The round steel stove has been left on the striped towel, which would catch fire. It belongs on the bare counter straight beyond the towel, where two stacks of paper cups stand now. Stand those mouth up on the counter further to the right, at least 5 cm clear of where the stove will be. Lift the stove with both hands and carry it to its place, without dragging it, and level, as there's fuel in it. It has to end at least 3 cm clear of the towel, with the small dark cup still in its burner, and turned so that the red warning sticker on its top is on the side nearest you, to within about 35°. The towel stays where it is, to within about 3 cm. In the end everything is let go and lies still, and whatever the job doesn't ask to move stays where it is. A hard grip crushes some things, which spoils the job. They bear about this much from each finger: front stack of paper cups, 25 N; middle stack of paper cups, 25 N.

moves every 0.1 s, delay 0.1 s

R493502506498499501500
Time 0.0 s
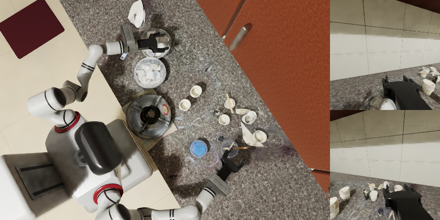C581 R582788244564527572575499434063e476777176 L500789378593527524526500403063e398778312

R487505512497497502500
R479509519495495502500
R475510522494494503500
R472511524494493503500e500498494
R474510523494494503500e501498492
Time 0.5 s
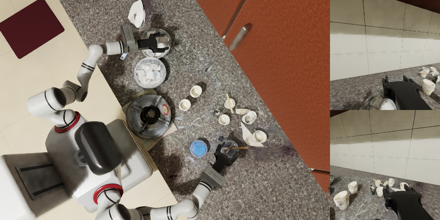C581 R571792254556536575581499441063e476777177 L500789378593527524526500403063e398778312

R476510520493495503500
R475510521493494503500
R481507517495495502500
R481506518495495502500
R476508522495495503500e508497499
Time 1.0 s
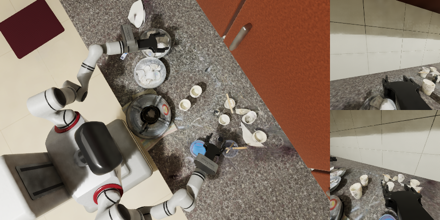C581 R560796263547547575585497448063e477777177 L500789378593527524526500403063e398778312

R472509526494493503500e510496499
R484506514495495500500
R483505516495496501500
R477508521494495503500
R472508526495493503500e513496507
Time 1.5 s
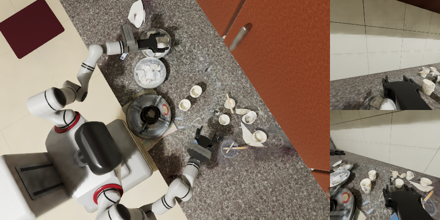C581 R549800272539555574589497455063e480776179 L500789378593527524526500403063e398778312

R481506517496495502500e512495501
R483505515496495501500
R478507520495495502500
R472509525495494503500
R481506518496496501500e511495508
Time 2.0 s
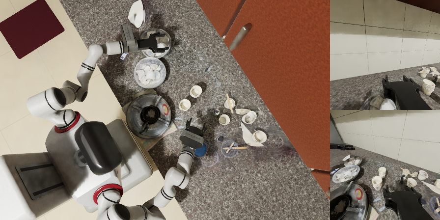C581 R536805284528564572594499465063e486774184 L500789378593527524526500403063e398778312

R482506516497497501500e512494505
R485506515496497501500
R484505515497496501500
R486504513498497501500
R488504510498498501500e510494505
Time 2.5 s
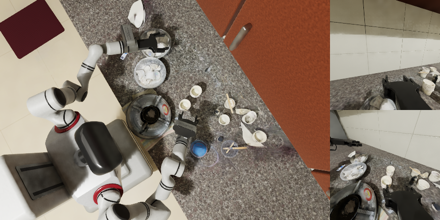C581 R528807291523568570595499469063e489773189 L500789378593527524526500403063e398778312

R491503508e512493501
R495502505499498500500
R496502504
R495501505498499500500
R494502506e508495504
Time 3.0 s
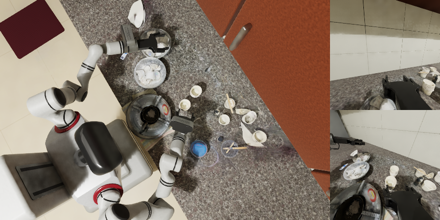C581 R524809294521570568596500471063e493771191 L500789378593527524526500403063e398778312

R493502506499498500500e508494502
R496502504
R498501502
R499500501
hold
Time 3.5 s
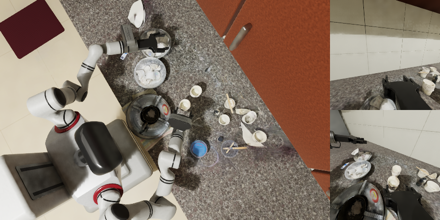C581 R523809296520571568596499473063e494770192 L500789378593527524526500403063e398778312

hold
R500503503
R500506506
R501511510
R502514514e505496507
R502514515e507495508
R504512514
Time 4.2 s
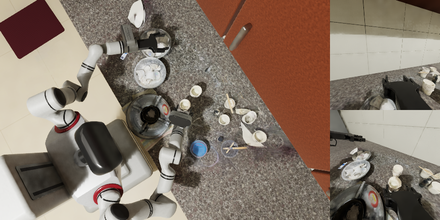C581 R523815300519571568596500473063e495769194 L500789378593527524526500403063e398778312

R503512513
R501512513
R501509511
R500506508e508493504
R499502505e508494501
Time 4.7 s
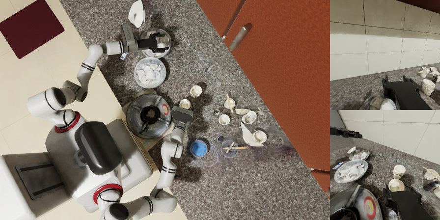C581 R525821306519571568596500473063e495768198 L500789378593527524526500403063e398778312

R502499501
R501500499500500500495
R501500499500500500495
R501500500500500500490
R501500500500500501490
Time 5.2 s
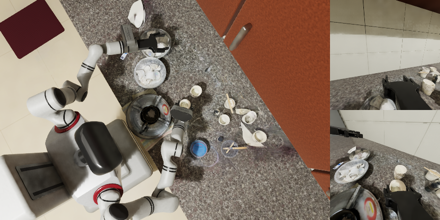C581 R525821307519571568596500473058e497767199 L500789378593527524526500403063e398778312

R500500500500500501490
R500500500500500500490
R500500500500500500495
R500500500500500500495
R499495500500500500495
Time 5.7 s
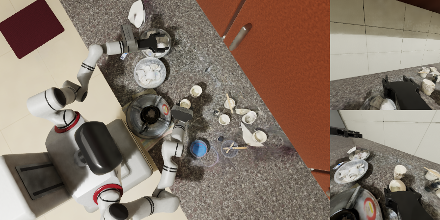C581 R525821307519571568596500473055e497767199 L500789378593527524526500403063e398778312

R499491500500500500505
R501485500
R502483500
R501489501
R501497500e506495499
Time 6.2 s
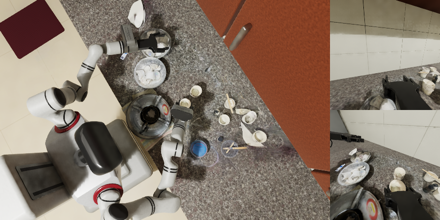C581 R525815307519570568596500473055e499765199 L500789378593527524526500403063e398778312

Re504496499
hold
hold
hold
R505499496500501500500
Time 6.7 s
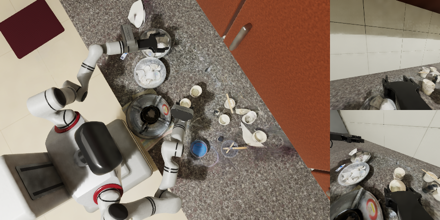C581 R525815307519571568596500473055e500765198 L500789378593527524526500403063e398778312

R509499493500502500500
R519500485500505500500
R526500479500506500500
R530500475499507500500
R529499476500507500500
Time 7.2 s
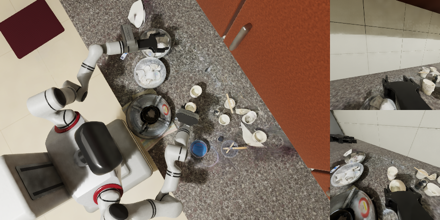C581 R533814300524571567594500467055e501764194 L500789378593527524526500403063e398778312

R524500480500506500500
R524501479500506500500
R527500478500507500500
R524501480500506500500
R523501481500505500500
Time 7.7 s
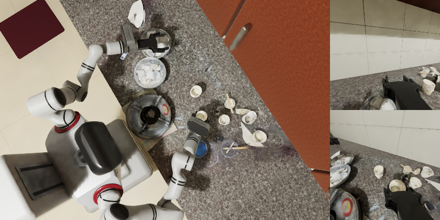C581 R548814289532570563590500455055e502763187 L500789378593527524526500403063e398778312

R526501478500506500500
R523501481500506500500
R522502481500506500500
R525502479500506501500
R521502482499505500500
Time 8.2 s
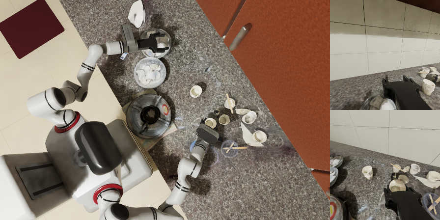C581 R558814280537570561585500448055e502762184 L500789378593527524526500403063e398778312

R517505486500504500500e498502498
R517508486500504500500
R511513488500504501500
R505513496
R501511499
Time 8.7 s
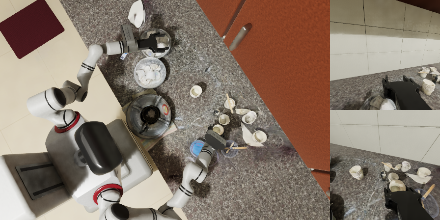C581 R567818273541571558581500442055e502762182 L500789378593527524526500403063e398778312

R499509500
R498505501500500500514
R498503500500500501509
R499502500500500500506
hold
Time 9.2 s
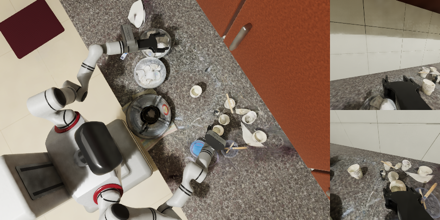C581 R567820273541571558581500442062e501763182 L500789378593527524526500403063e398778312

hold
R498501500
R498495499
R498491498
R499481495
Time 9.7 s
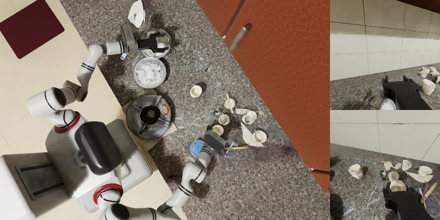C581 R566819274541571558581500442062e501763182 L500789378593527524526500403063e398778312

R498474492
R499477493
R500485494
R501493496
R502497498
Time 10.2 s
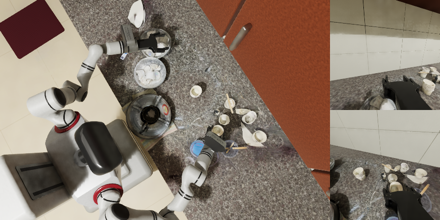C581 R565810271541571558581500442062e503760179 L500789378593527524526500403063e398778312

hold
hold
hold
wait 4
R495500507
R491500514500499500500
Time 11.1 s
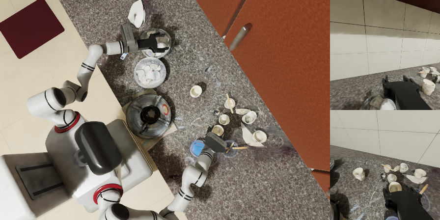C581 R565810271542571557581500441062e503760180 L500789378593527524526500403063e398778312

R483500525500496500500
R479500530500496500500
R479500531500497500500
R479499531500497500500
R479499531500497500500
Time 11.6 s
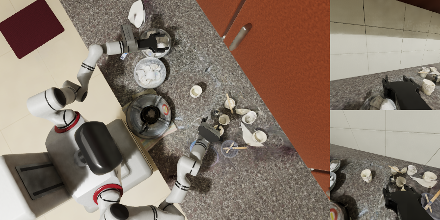C581 R556809285539571559583500445062e503762188 L500789378593527524526500403063e398778312

R478500532500496500500
R484501522
R484501521
R482503526499498500500
R476502533500496500500
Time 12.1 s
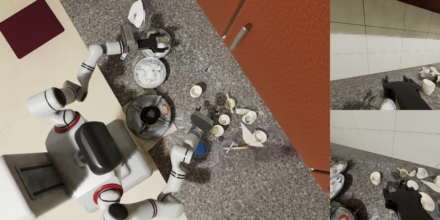C581 R549809296537571560585500447062e502762197 L500789378593527524526500403063e398778312

R484501522
R486502519500498500500
R487504519
R485503521500497500500
R488503517
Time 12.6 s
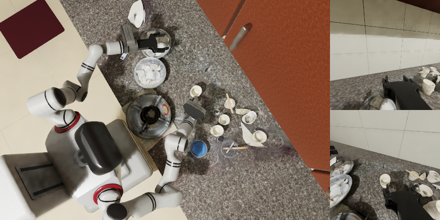C581 R541810307535571561587500450062e501762206 L500789378593527524526500403063e398778312

R490502513
R492502510e505494504
R494502508e507492502
R497500506
R496501506500499499500
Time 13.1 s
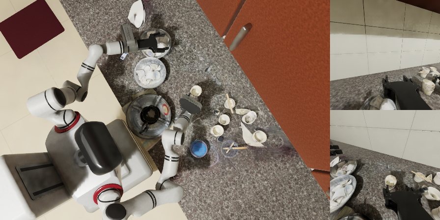C581 R537811313534571562587501451062e501760210 L500789378593527524526500403063e398778312

R495502507
R494502507
R495501506e505494503
R496501504e506494500
hold
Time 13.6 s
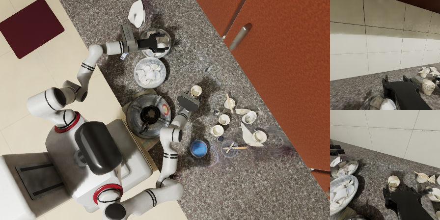C581 R535812315534571562588500452062e502759212 L500789378593527524526500403063e398778312

hold
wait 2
R502503502
R503506505
R503511509
R503513513
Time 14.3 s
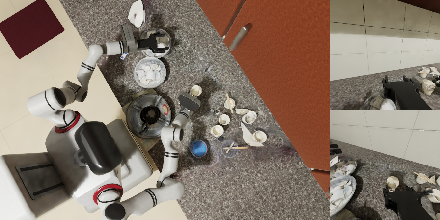C581 R537814317534571562588499452062e502758213 L500789378593527524526500403063e398778312

R504514514e500492513
R503513515e500491514
R505511514
R503512513
R499506509
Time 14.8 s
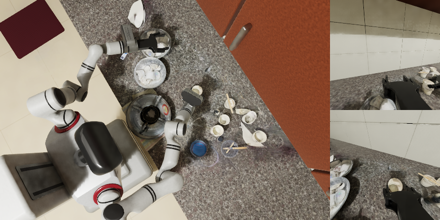C581 R541821322534571562588499452062e501755219 L500789378593527524526500403063e398778312

R498503507
R500504506
R498503504
R497500503e502496501
R498500502500499501495e503496500
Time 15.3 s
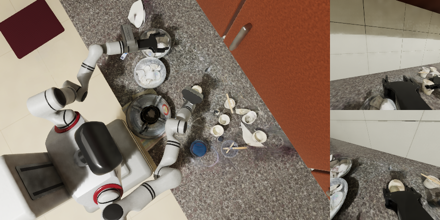C581 R541823325534571562588500452062e500754223 L500789378593527524526500403063e398778312

R501499501500499500495
R501499500501500500490
R500500500501500500490
R500501500500500500490
R500501499499500500491
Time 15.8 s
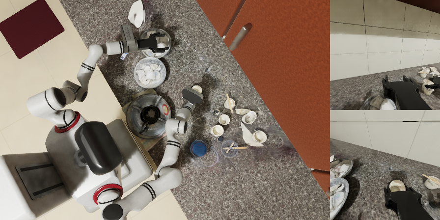C581 R541823325533570563588500453054e500753223 L500789378593527524526500403063e398778312

R499501500500500500495
R499501500500500500495
R499496500500500500495
R499492500500500500505
R501485500
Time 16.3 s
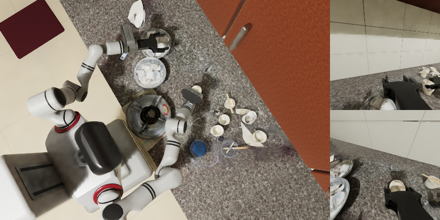C581 R540822326533571562588500453054e501753223 L500789378593527524526500403063e398778312

R503482499
R503487500
R503495500e505494500
R501498500e503495500
R502497501
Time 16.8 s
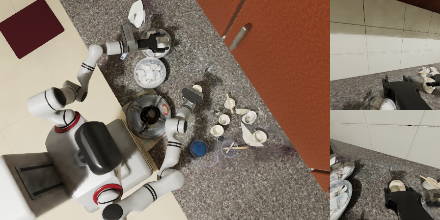C581 R541818325533571562588500453054e503751222 L500789378593527524526500403063e398778312

R501498501
R501498501
R501498501
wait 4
R501500494
R501500488500502500500
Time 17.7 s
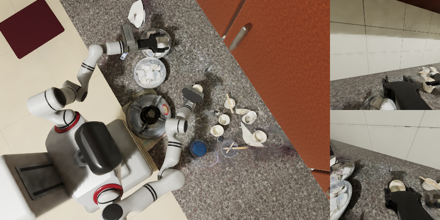C581 R541816325533570563588501453054e504751219 L500789378593527524526500403063e398778312

R505502475499504500500
R506502466499505500500
R508502460499507500500
R508502460499506499500
R507502467499505499500
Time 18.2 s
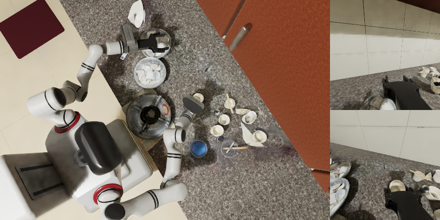C581 R542816312538570560584501446054e506755209 L500789378593527524526500403063e398778312

R507503467499505500500
R505502465499506500500
R506503468499505499500
R505503468499505499500
R505502465499506500500
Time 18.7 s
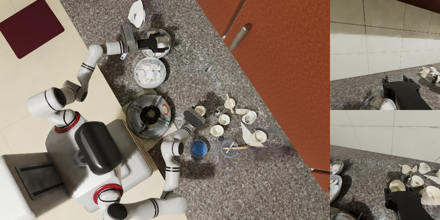C581 R545816295544570556578501438054e505759195 L500789378593527524526500403063e398778312

R505503471499504500500
R505504470499505500500
R504503466499506500500
R504504473499504500500
R504507477499503500500
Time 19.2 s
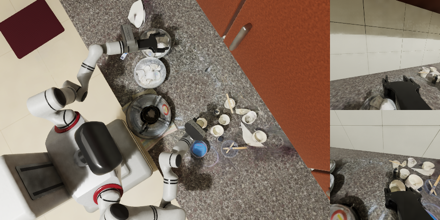C581 R547817281548571552573500432054e503761185 L500789378593527524526500403063e398778312

R503509477500504500500
R502512482500503500500
R501514490
R500511496
R499509499
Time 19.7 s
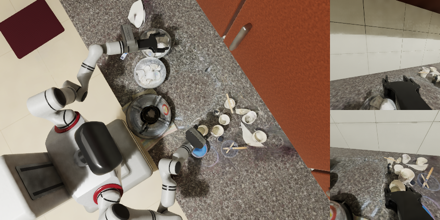C581 R548822273551571549570500428054e500763179 L500789378593527524526500403063e398778312

R498504501500500500514
R498502500500500500510e503498501
R499501500500500500507e503497500
hold
hold
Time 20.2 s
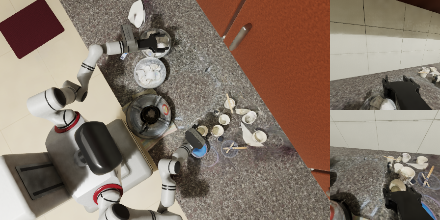C581 R548823273551571550570500428062e500763179 L500789378593527524526500403063e398778312

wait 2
R499495499
R498490498
R497481496
R496474495
R497478496
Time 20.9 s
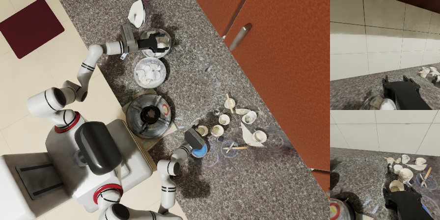C581 R546816272551570550570500429062e502761178 L500789378593527524526500403063e398778312

R498485497
R499494497
R500498499
hold
hold
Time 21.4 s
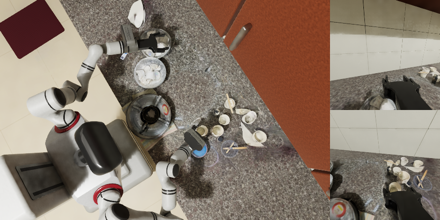C581 R546812271551570550570500429062e504759177 L500789378593527524526500403063e399778312

hold
R498500500 L500497506499497500500
R498499501 L499494513499495499500
R497499502499499501500 L499488523499491498500
R495498504 L498486531497487498500
R497498503 L500487523499490498500e497498506
R497498504499500500500 L500488523499490498494e496497508
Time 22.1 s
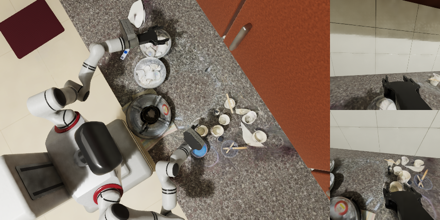C581 R545812271550572549570500429062e505759179 L500784388589526538541494409063e401777312

R495497505498499501500e507494508 L496487530498487499494
R494497505e507493506 L498485528499489499500
R494497504499499501500 L498484526498489498500
R492497505498499501500 L494485530496485497500
R494497505 L496488521499489497500e508498503
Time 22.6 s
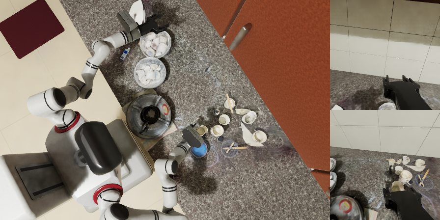C581 R542811273548574547571499429062e507757182 L497778404578526557561487422058e406776315

R491496507498498501500 L495487519498490497494e507498503
R488495508497498502500 L488487527495485497494
R486493512498497503495 L487482528495483495493
R485494512498497503495 L490485522495484495500
R485495511497498502494 L487487519494484494495
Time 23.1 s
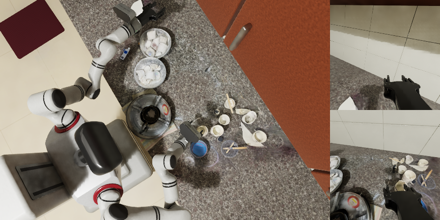C581 R536808277544578546573499432059e509754189 L491771417563526573578475443049e418772312

R484495511496498503500 L487488515493485493500e534490489
R484495511496497503500 L486492512494489492494e566472471
R491497507498498501500 L496496503496493494500e577453466
R496499503 L508499493495496497500e569442472
R493499505499499501500 L507495496493493495500e570401484
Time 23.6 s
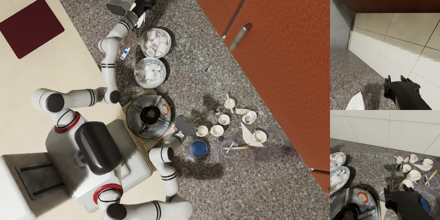C581 R531807280540581543575498434056e511752197 L482769423550528582585467460043e443754305

R487497509497498502500 L499491499490487490500
R484496512497497503500 L500494495486485486500e530372510
R484496512497497503495 L507500485484486484493e510407503
R484497511497497503495 L501495489488487486493
R483498511497497503494 L486503493489486491492
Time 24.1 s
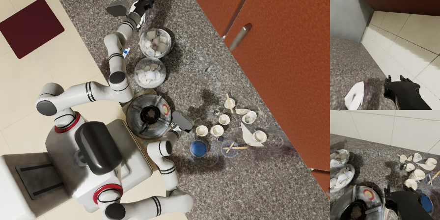C581 R524805284535585540578498437051e511750204 L478767422534536587584448488037e459711305

R483498511496498503500 L488508489489487491495
R483498511496498503500 L492510484488488490494
R483499512497497503500 L492512481488489491500e492469500
R483500511497497503500 L495514476487490491500e491469501
R483500511496497503500 L496516473486489489500
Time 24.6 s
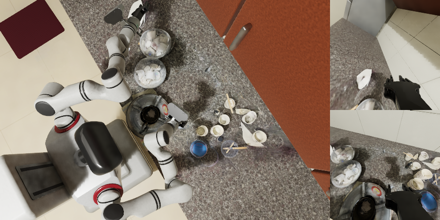C581 R518805289529589536580498440048e510747213 L474773415524549584576437515030e457699303

R484500510496497502495 L498517470487491492500
R485500510497497502495 L499518469487492493500
R489500507498498502500 L501513478491495494500e492484502
R490501507498499502500 L501512478491496495500e492485503
R489501507498498502500 L501514472489494494500
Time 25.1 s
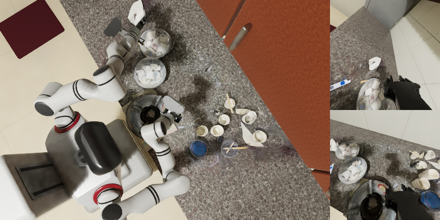C581 R511805293525592531582497443044e508744220 L473781401520563575564434539029e454689302

R487501507498498502500 L502515470489495496500
R488501507498498502495 L502515470490496495500
R488502507498498502495 L502515468490496495500
R488502508498498502500 L502515467489496496500
R488502508498498502500 L503514467489497497500
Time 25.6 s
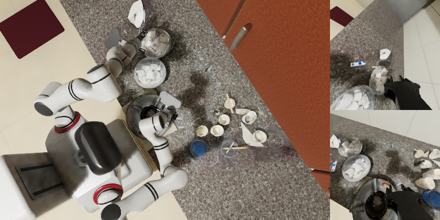C581 R506806296521594528584498445039e505742226 L474790383520576562554439558029e450684301

R488501508498498502500 L501514466489497497500
R488502507498498502500 L502514466490497497500
R492501506 L501509479494498498500
R492502505498499501500 L501508478493499498500e495494504
R490502506498498502500 L500510470491498498500
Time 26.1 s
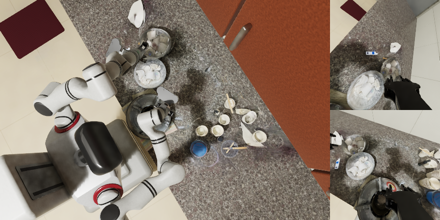C581 R502807299518595525585498447039e503741230 L474796370521583551549446568029e448680302

R487502507498498502500 L500512465490498498500
R492502505e499491506 L501508478494499499500
R491502506499498501495e499491506 L500507478494499499500
R493502506498498501495 L499509469491499499500
R491503507498498502500 L498510464490499499500
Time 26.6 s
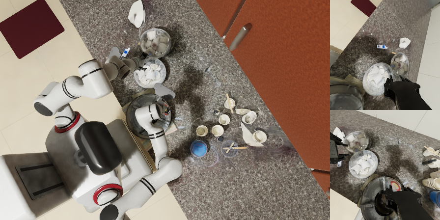C581 R498808301515596522586498449035e500738234 L474802354522590537546457577029e446678303

R491502505 L499505478494499499500
R492502504499499501500 L499505477494499499500
R492502505498499501500 L499507469492499499500
R490503507e494491509 L498509464490499500500
R492502505499499501500e498491505 L499506477494499500500
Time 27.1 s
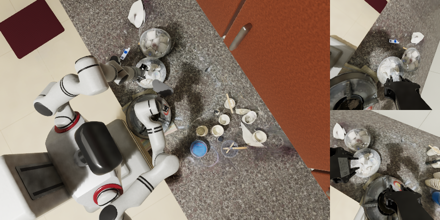C581 R494809304512597520587499451035e497736238 L474805339523594525544467583029e444676305

R495501503 L496505477494499500500
R496501504499499501500 L495506469492500501500
R493503504 L494507464490499501500
R494502504499499501500 L496504477494499500500
R494502503499499501495 L494504478494500501500
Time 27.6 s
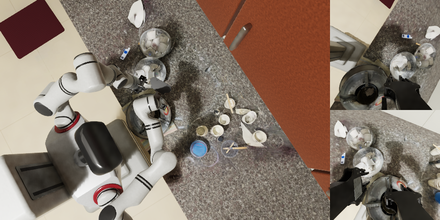C581 R492810305511598518588499452035e496733240 L471808325522597513544478587029e443675307

R494501504499499501495 L494504470492500501500
R493502504e496492505 L492505464491500501500
R495501503e499492503 L495503477494500501500
R498500502500499500500 L496502481495499501500
R499500502 L496502478494499501500
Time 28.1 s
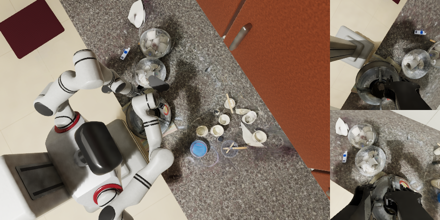C581 R489811306509598517588500453030e494731242 L469810312520598502544489589029e442676310

R498501502499500501500 L494503478495500501500
R497502501 L496502483496500500500
R497501502 L497502487496500500500
R497501501 L498501491
R497500501 L498501492498500501500
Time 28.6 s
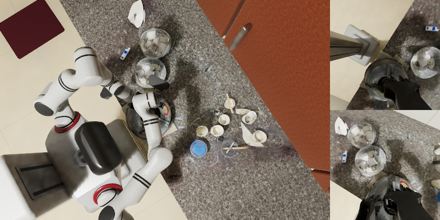C581 R489811307509598516588500453030e493731243 L467811304520598495544496590029e442676311

R497501501e500493502 L498501492
R498501501e500492502 L499501492498500500500
R501499502 L498501492
R500500501499499500500 L497501492498500500500
L499500494
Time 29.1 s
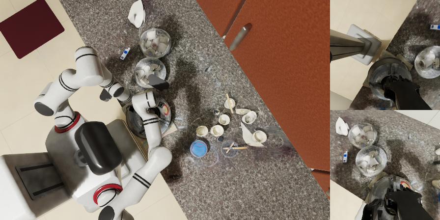C581 R489811307508598515589500453030e493729243 L466811300519598492544499590029e442677312

R498501500 L499500498
hold
hold
hold
hold
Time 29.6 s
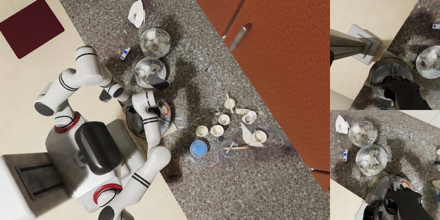C581 R488811307508599515589500454030e493729244 L466811299519598491544500590029e442677312

hold
hold
R500502500 L500502500
R499504500 L500505499
R498510499 L499510499
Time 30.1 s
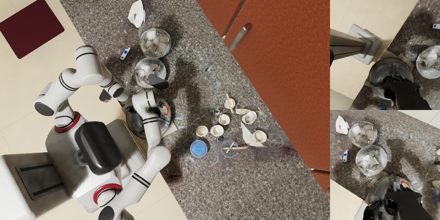C581 R488812307508599515589500454030e492729244 L466812299519598491544500590029e442678313

R498515499 L499514500
R499517499 L500515500
R499516499 L500515500
R499513499 L500512500
R499509499 L500509500
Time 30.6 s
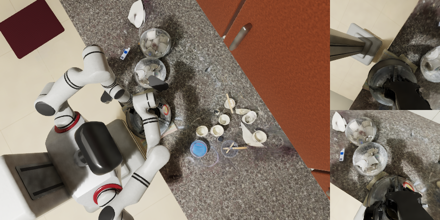C581 R488819307508599515589500454030e492732244 L466819299519598491544500590029e446684316

R499505499e502497500 L500504500
R499502499e502496500
R499500500500500500470 L500500500500499500471
R499501500500500500470 L500500500500499500471
R499501500500499500484 L500501500500500500484
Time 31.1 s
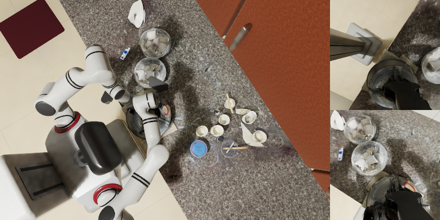C581 R488820307508599515589500453014e491732244 L466820299519598491544500590014e446686317

R499501500500499500491 L500501500500500500490
R499500500500500500491 L500500500500500500490
R499500500500500500491 L500500500500500500490
R499498500 L500498500
R499496500 L500496500
R499492500 L501492500
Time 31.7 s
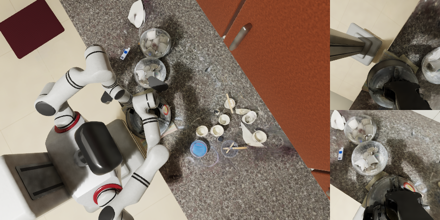C581 R488819307508599515589500454010e492731244 L465819299519598491544500590011e446685317

R502489500 L503489501
R502487501 L503488501
R501487500 L503487501
R501492500 L503492501
R502496501e503493500 L503496501
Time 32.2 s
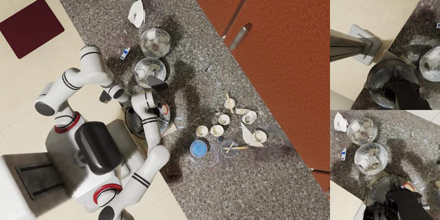C581 R488815307508599515589500454010e492729244 L465815298518598491544500590011e444681315

R502498501e502494500 L503498501
R502498501 L503498501
R502498500 L503499501
R502498500 L503499501
R501499500 L503499501
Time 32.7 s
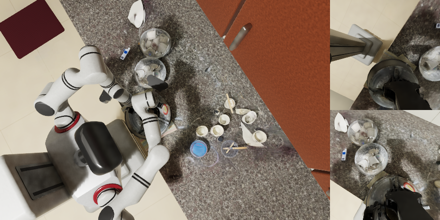C581 R488815307508599515589500454010e493728244 L465815299519598491544500590011e444680314

L502499501
hold
R501500500500502500491 L502500501500501500490
R502500499499503501491 L502500502500503500490
R503500497498507501491 L503500504500507500490
R503500495498510502491 L502500504500511500490
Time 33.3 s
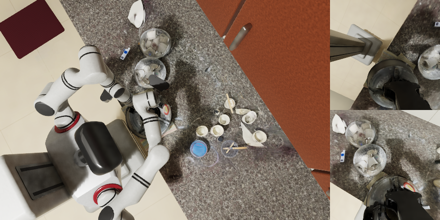C581 R490814307509599514586500449011e492727244 L467814299519598490549500587011e443680315

R504501494497513502491 L503500505500514501490
R506501492496516503491 L504500506500516501490
R505501492497517503491 L505501506500517500490
R504501491497517503490 L505501506500517500490
R504501490497516504490 L505500505500517500490
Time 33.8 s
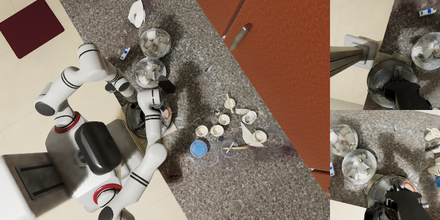C581 R493814303507599507570500428011e490727245 L469814302515598486569500572011e443681316

R503501490497516504490 L506500505500517501490
R503501489497517504490 L506500504500518501490e506504494
R503501489497517504490 L507501504500518500490e508505492
R502501488497516505491 L507501501499515501490
R502500489498517505491 L507500501499516501490
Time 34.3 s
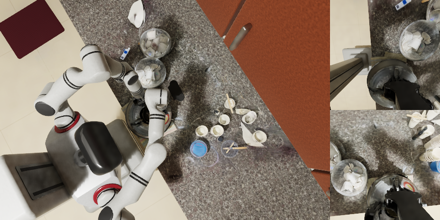C581 R496814298502600501545500410011e490726246 L473814305510598482589499546011e445683316

R500500488498517505491 L507501502500517500490
R500500487498517506490 L507501500500518500490e509507491
R499501487499517506490 L507501499500518501490e511508487
R499501488499517505491 L507500499500516501490
R498500488500517505491 L507501498499517501490
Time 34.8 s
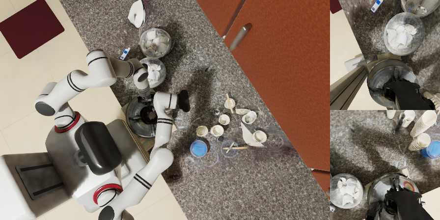C581 R497814292493600499511500401011e497728241 L478814306503598480599500514011e449687312

R498500488500517505490e520502482 L508501498499517501490
R497500487500516506490e519502481 L508501497500517500490e511510486
R496500488500516506491 L507501497500518500490e511510483
R496501488501517506491 L507501496500517501490
R495501489501517505491 L507501496500517501490
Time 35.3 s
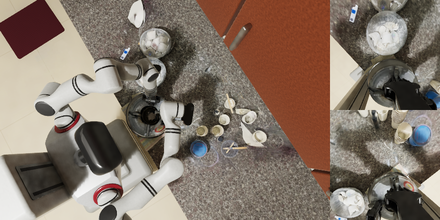C581 R496814287486599503482500402011e505730232 L482814305497598480599500485011e453692309

R495502489501516505491 L506502495500517501490
R494502489502516505491 L506503495500517500490
R494502491502514505491 L505503495499514500490e508512487
R495502493502511504491 L504503496499511501490e508512485
R497502495501508502491 L502502497500508501490
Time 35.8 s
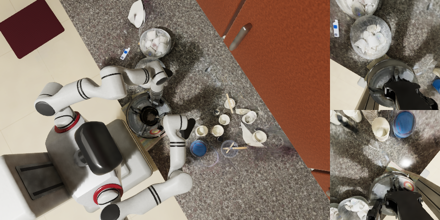C581 R493815282480597511453500412011e511734221 L486815303491598481590500456011e456697305

R498502497501505502491 L501502498500505500490
R498505499 L499505499
R498507500 L499507500
R498508500 L498508500
R498508499 L497508499
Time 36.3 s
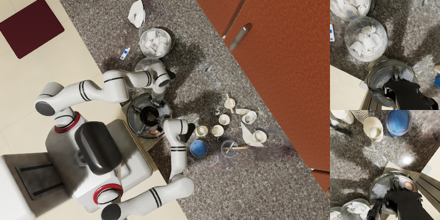C581 R493817281480597513449501414011e512736218 L487817303491598482588499452011e458700303

R498508499 L498508499e503508495
R498505499 L498505499e502506495
R498502500 L497502500
R498502500 L497501500
R498502500 L497501500
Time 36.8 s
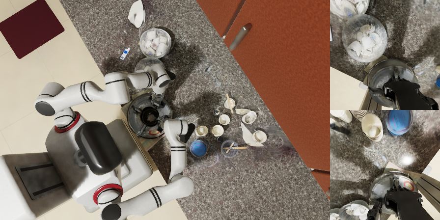C581 R493819281479597513449500414011e512737218 L486819303490598482588500452011e458702302

R498501500 L497501500
R498501500 L498501500
R498501500 L498501500
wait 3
L499500500500500501518
L499500500500500500518
L500500500500500500515
hold
hold
L498501500
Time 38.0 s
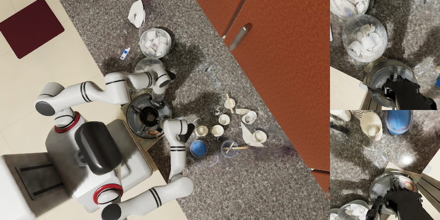C581 R492819281479597513449500414010e512738218 L487819303490598481588499452028e458702302

hold
L499497500
L499493500
L500484500
L501477500
L498478493
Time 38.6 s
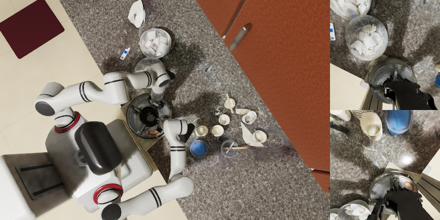C581 R492819281479597513449500414010e512738218 L486815302490598481588500452028e457699301

L493482486
L489490476498500500500
L488496470498501500500
L490499477
L491500477499500500500
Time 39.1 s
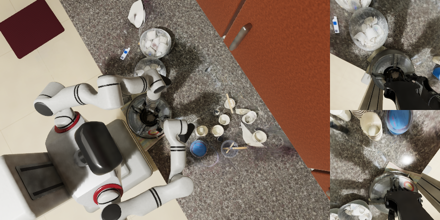C581 R492819281479597513450500414010e512738218 L480810293488597480587500451028e455691296

L488501474498500501500
L488500474
L491500479
L492501482499500500500
L494501485
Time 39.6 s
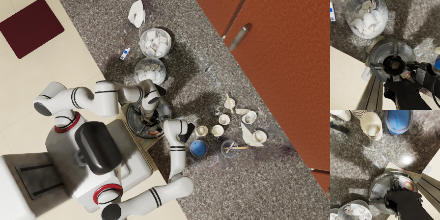C581 R492819281479597513450500414010e512738218 L474810281487597478587500451028e454687290

L495500489
L496500490
L497500492499500500500
L498500493
L498500493
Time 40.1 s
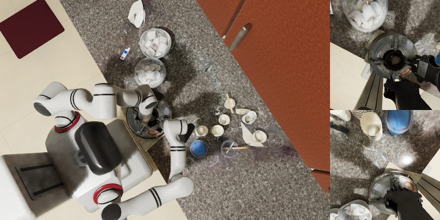C581 R492819281479597513450500414010e512738218 L471811276487596476587500452028e453686288

L497500493
L497500493
L499500495
L500500497
hold
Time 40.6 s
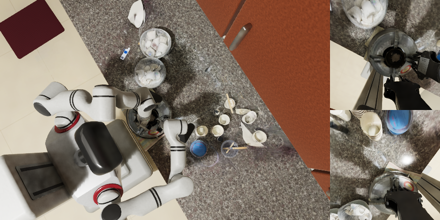C581 R492819281479597513450500414010e512738218 L470811274487596476587500451028e453686287

hold
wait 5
L500502500499501500500
L500505500
L500510501
L499514501
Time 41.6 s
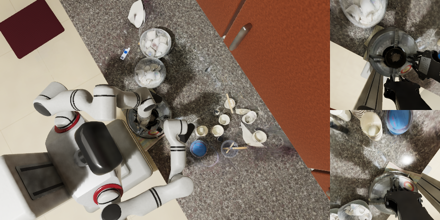C581 R492819281479597513450500414010e512738218 L470812273487596476587500451028e453687287

L500516501
L501516501
L501512500
L500508500
L501504500
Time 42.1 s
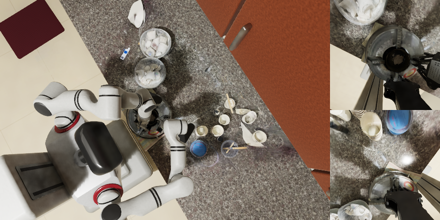C581 R492819281479597513450500414010e512738218 L469819274486596476587500451028e456692288

hold
L501500500500501500472
L501500500500501500472
L500500501500500500484
L500500501500500500492
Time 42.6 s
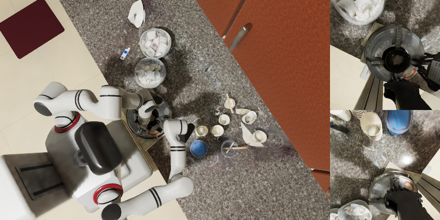C581 R492819281479597513450500414010e512737218 L470820273487596476587500450009e456692288

L500500501500500500492
L500500501500500500492
R500499500 L500498501
R499498500500501500491 L500496501
R499494500 L500492500
R499490500 L500488500
R500489500 L501487500
R500489499 L501487499
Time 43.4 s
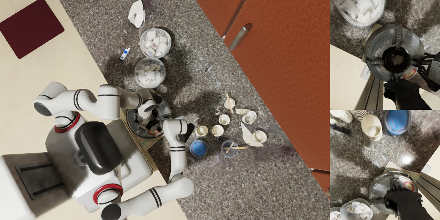C581 R492816281479597513449500414010e512736218 L470816274486596476586500450009e455690288

R500494499 L501492499
L500496499
L500498499
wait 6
R503500499499501500491 L503498500501501500492
R505499499500503500491 L506497501501502500492
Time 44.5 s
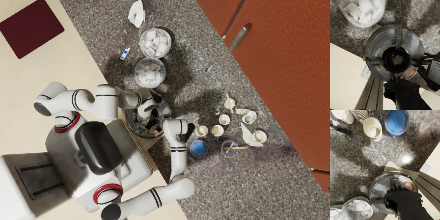C581 R492814281479597513448500414011e513735217 L470814274486596476587500450009e454689287

R511498499501505501491 L511498503502506499492
R516498498501507502490 L515499505503508498492
R522497498502511502490 L521499507504511497492
R524497499502513503490 L523500510504514497492
R525498500503514503490 L525501512504515496492
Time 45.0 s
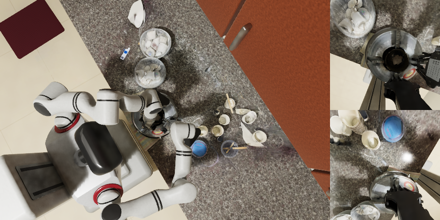C581 R500813280479596517437500422011e515735213 L477813276486597482579500439009e455691284

R524499501503514503490 L524502513504514496492
R523499503503514503490 L524502515505514496492
R522499505503514502490 L524503517505514496492
R520500508503513502491 L522503519504514496492
R519500510504513502491 L522503520504513495492
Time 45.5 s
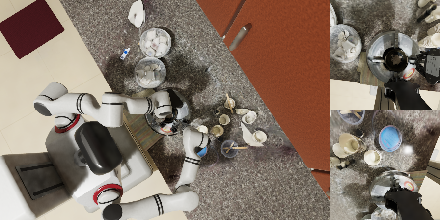C581 R514813281481594527418500442011e516736208 L491813283491599493558499419009e457697284

R518500512504514502491 L522503523504513495492e503510500
R518500514504514502491 L522503525503514495492e503511501
R516499517504513502491 L521502527503513494492
R513500519504513502491 L518502529503513494492
R513499523504513501491 L519502532503513494492
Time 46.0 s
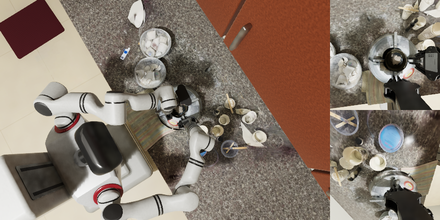C581 R523814287485592535407499463010e516737208 L501813294499600499538499408009e459700286

R512499525504513500491 L519502535503512494492
R506498517503507500491 L511502522502507496492
R505499518503507500491 L510502522501507496492
R507500523503511501491 L514502530502511495492e501507513
R506498520504507500491 L511502525502507496492e501506508
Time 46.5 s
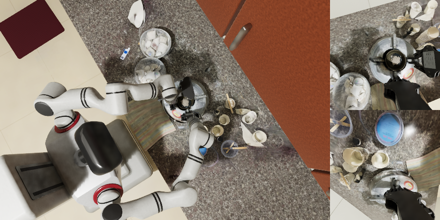C581 R528814297493590542401499485010e514738212 L509814310509600501517500401009e459702295

R505500519503507500491 L510504523501507496492
R505503524503511500491 L512506530501510495492
R504500522504507499491 L510504526501506496492
R503501518503505500491 L508504521500505497492
R504503519502507500491 L510506522500508496492
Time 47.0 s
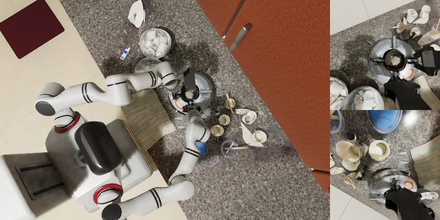C581 R531816305499589546400500497010e512739217 L514815319515599500504499400009e459705302

R502502518502505499491 L507506520501505496492
R500502512502503500491 L504506513501503498492
R499505506 L502508507
R500507504 L502510504
R499507502 L501511502
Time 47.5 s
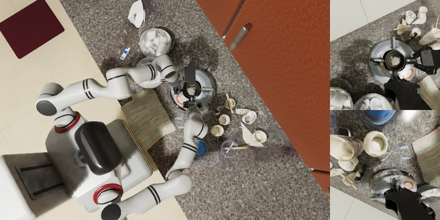C581 R532818310502588548400500505010e510739221 L516818325519598499497499400009e458709308

R499506502 L501509502
R499502503 L501506502
R499500503 L501503502
R500500503501500500519 L501502502501500499520
R500499503501500500519 L501502502501500499520
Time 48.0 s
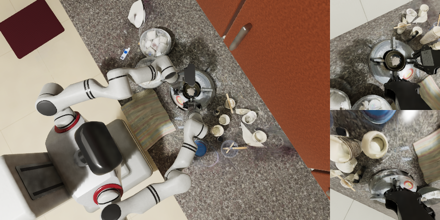C581 R532820310502588548400500505012e509740222 L516820325519598499497499400011e458711308

R498499502501499500515 L501502502501500500515
R496499502 L501502500
L498503501
L498502501
hold
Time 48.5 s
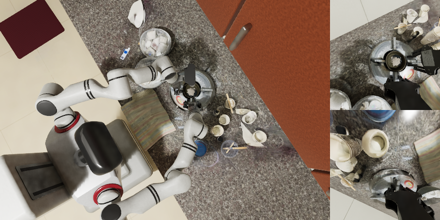C581 R532820310502587549400500504028e509740221 L516820326519598500498500400027e458711308

R499496500 L501496500
R499492500 L501492500
R501483499500501500513 L500482501500500499513
R502476498500500499513 L498476502500500500513
R505472490499499498518 L494470503500500499518e496472494
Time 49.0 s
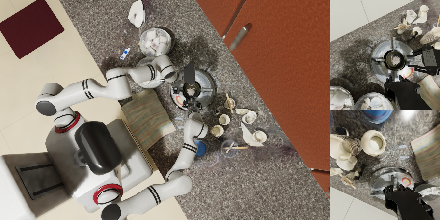C581 R531815310501587549400499505036e510739220 L515816326519598500497500400035e458707308

R507470482499500499511 L486469505500500500512
R509472474500501499515e512497475 L481469509500499499516
R509473471500501500510e511499472 L479470510500500499511
R509483475499500499509 L483478507499499499509
R507488483499500499505 L491484506500500499505
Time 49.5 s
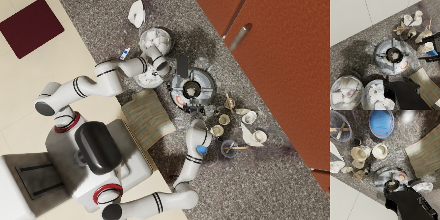C581 R534800300502587549400500504060e516735210 L505801330519598499497500400060e453691307

R502495492 L495492503
R502498497 L499497501
hold
hold
hold
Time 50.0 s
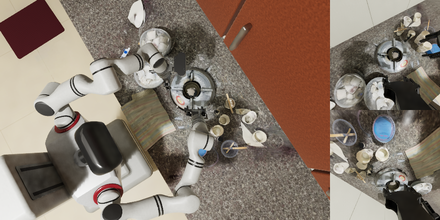C581 R534799298502588548400500504063e517734208 L504799331519598500497500400062e451688308

hold
hold
hold
hold
hold
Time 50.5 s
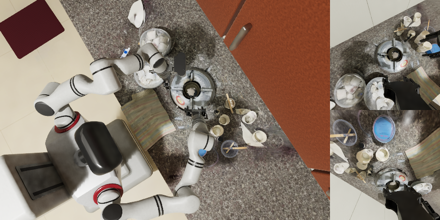C581 R534799298502588548400500504063e517734208 L504799331519598500497500400062e451688308

hold
hold
hold
hold
hold
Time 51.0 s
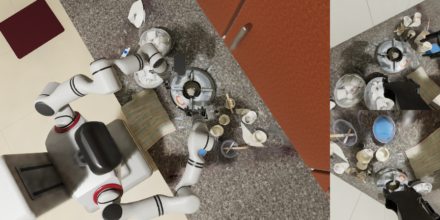C581 R534799298502588548400500504063e517734207 L504799331519598500497500400062e451688308

done
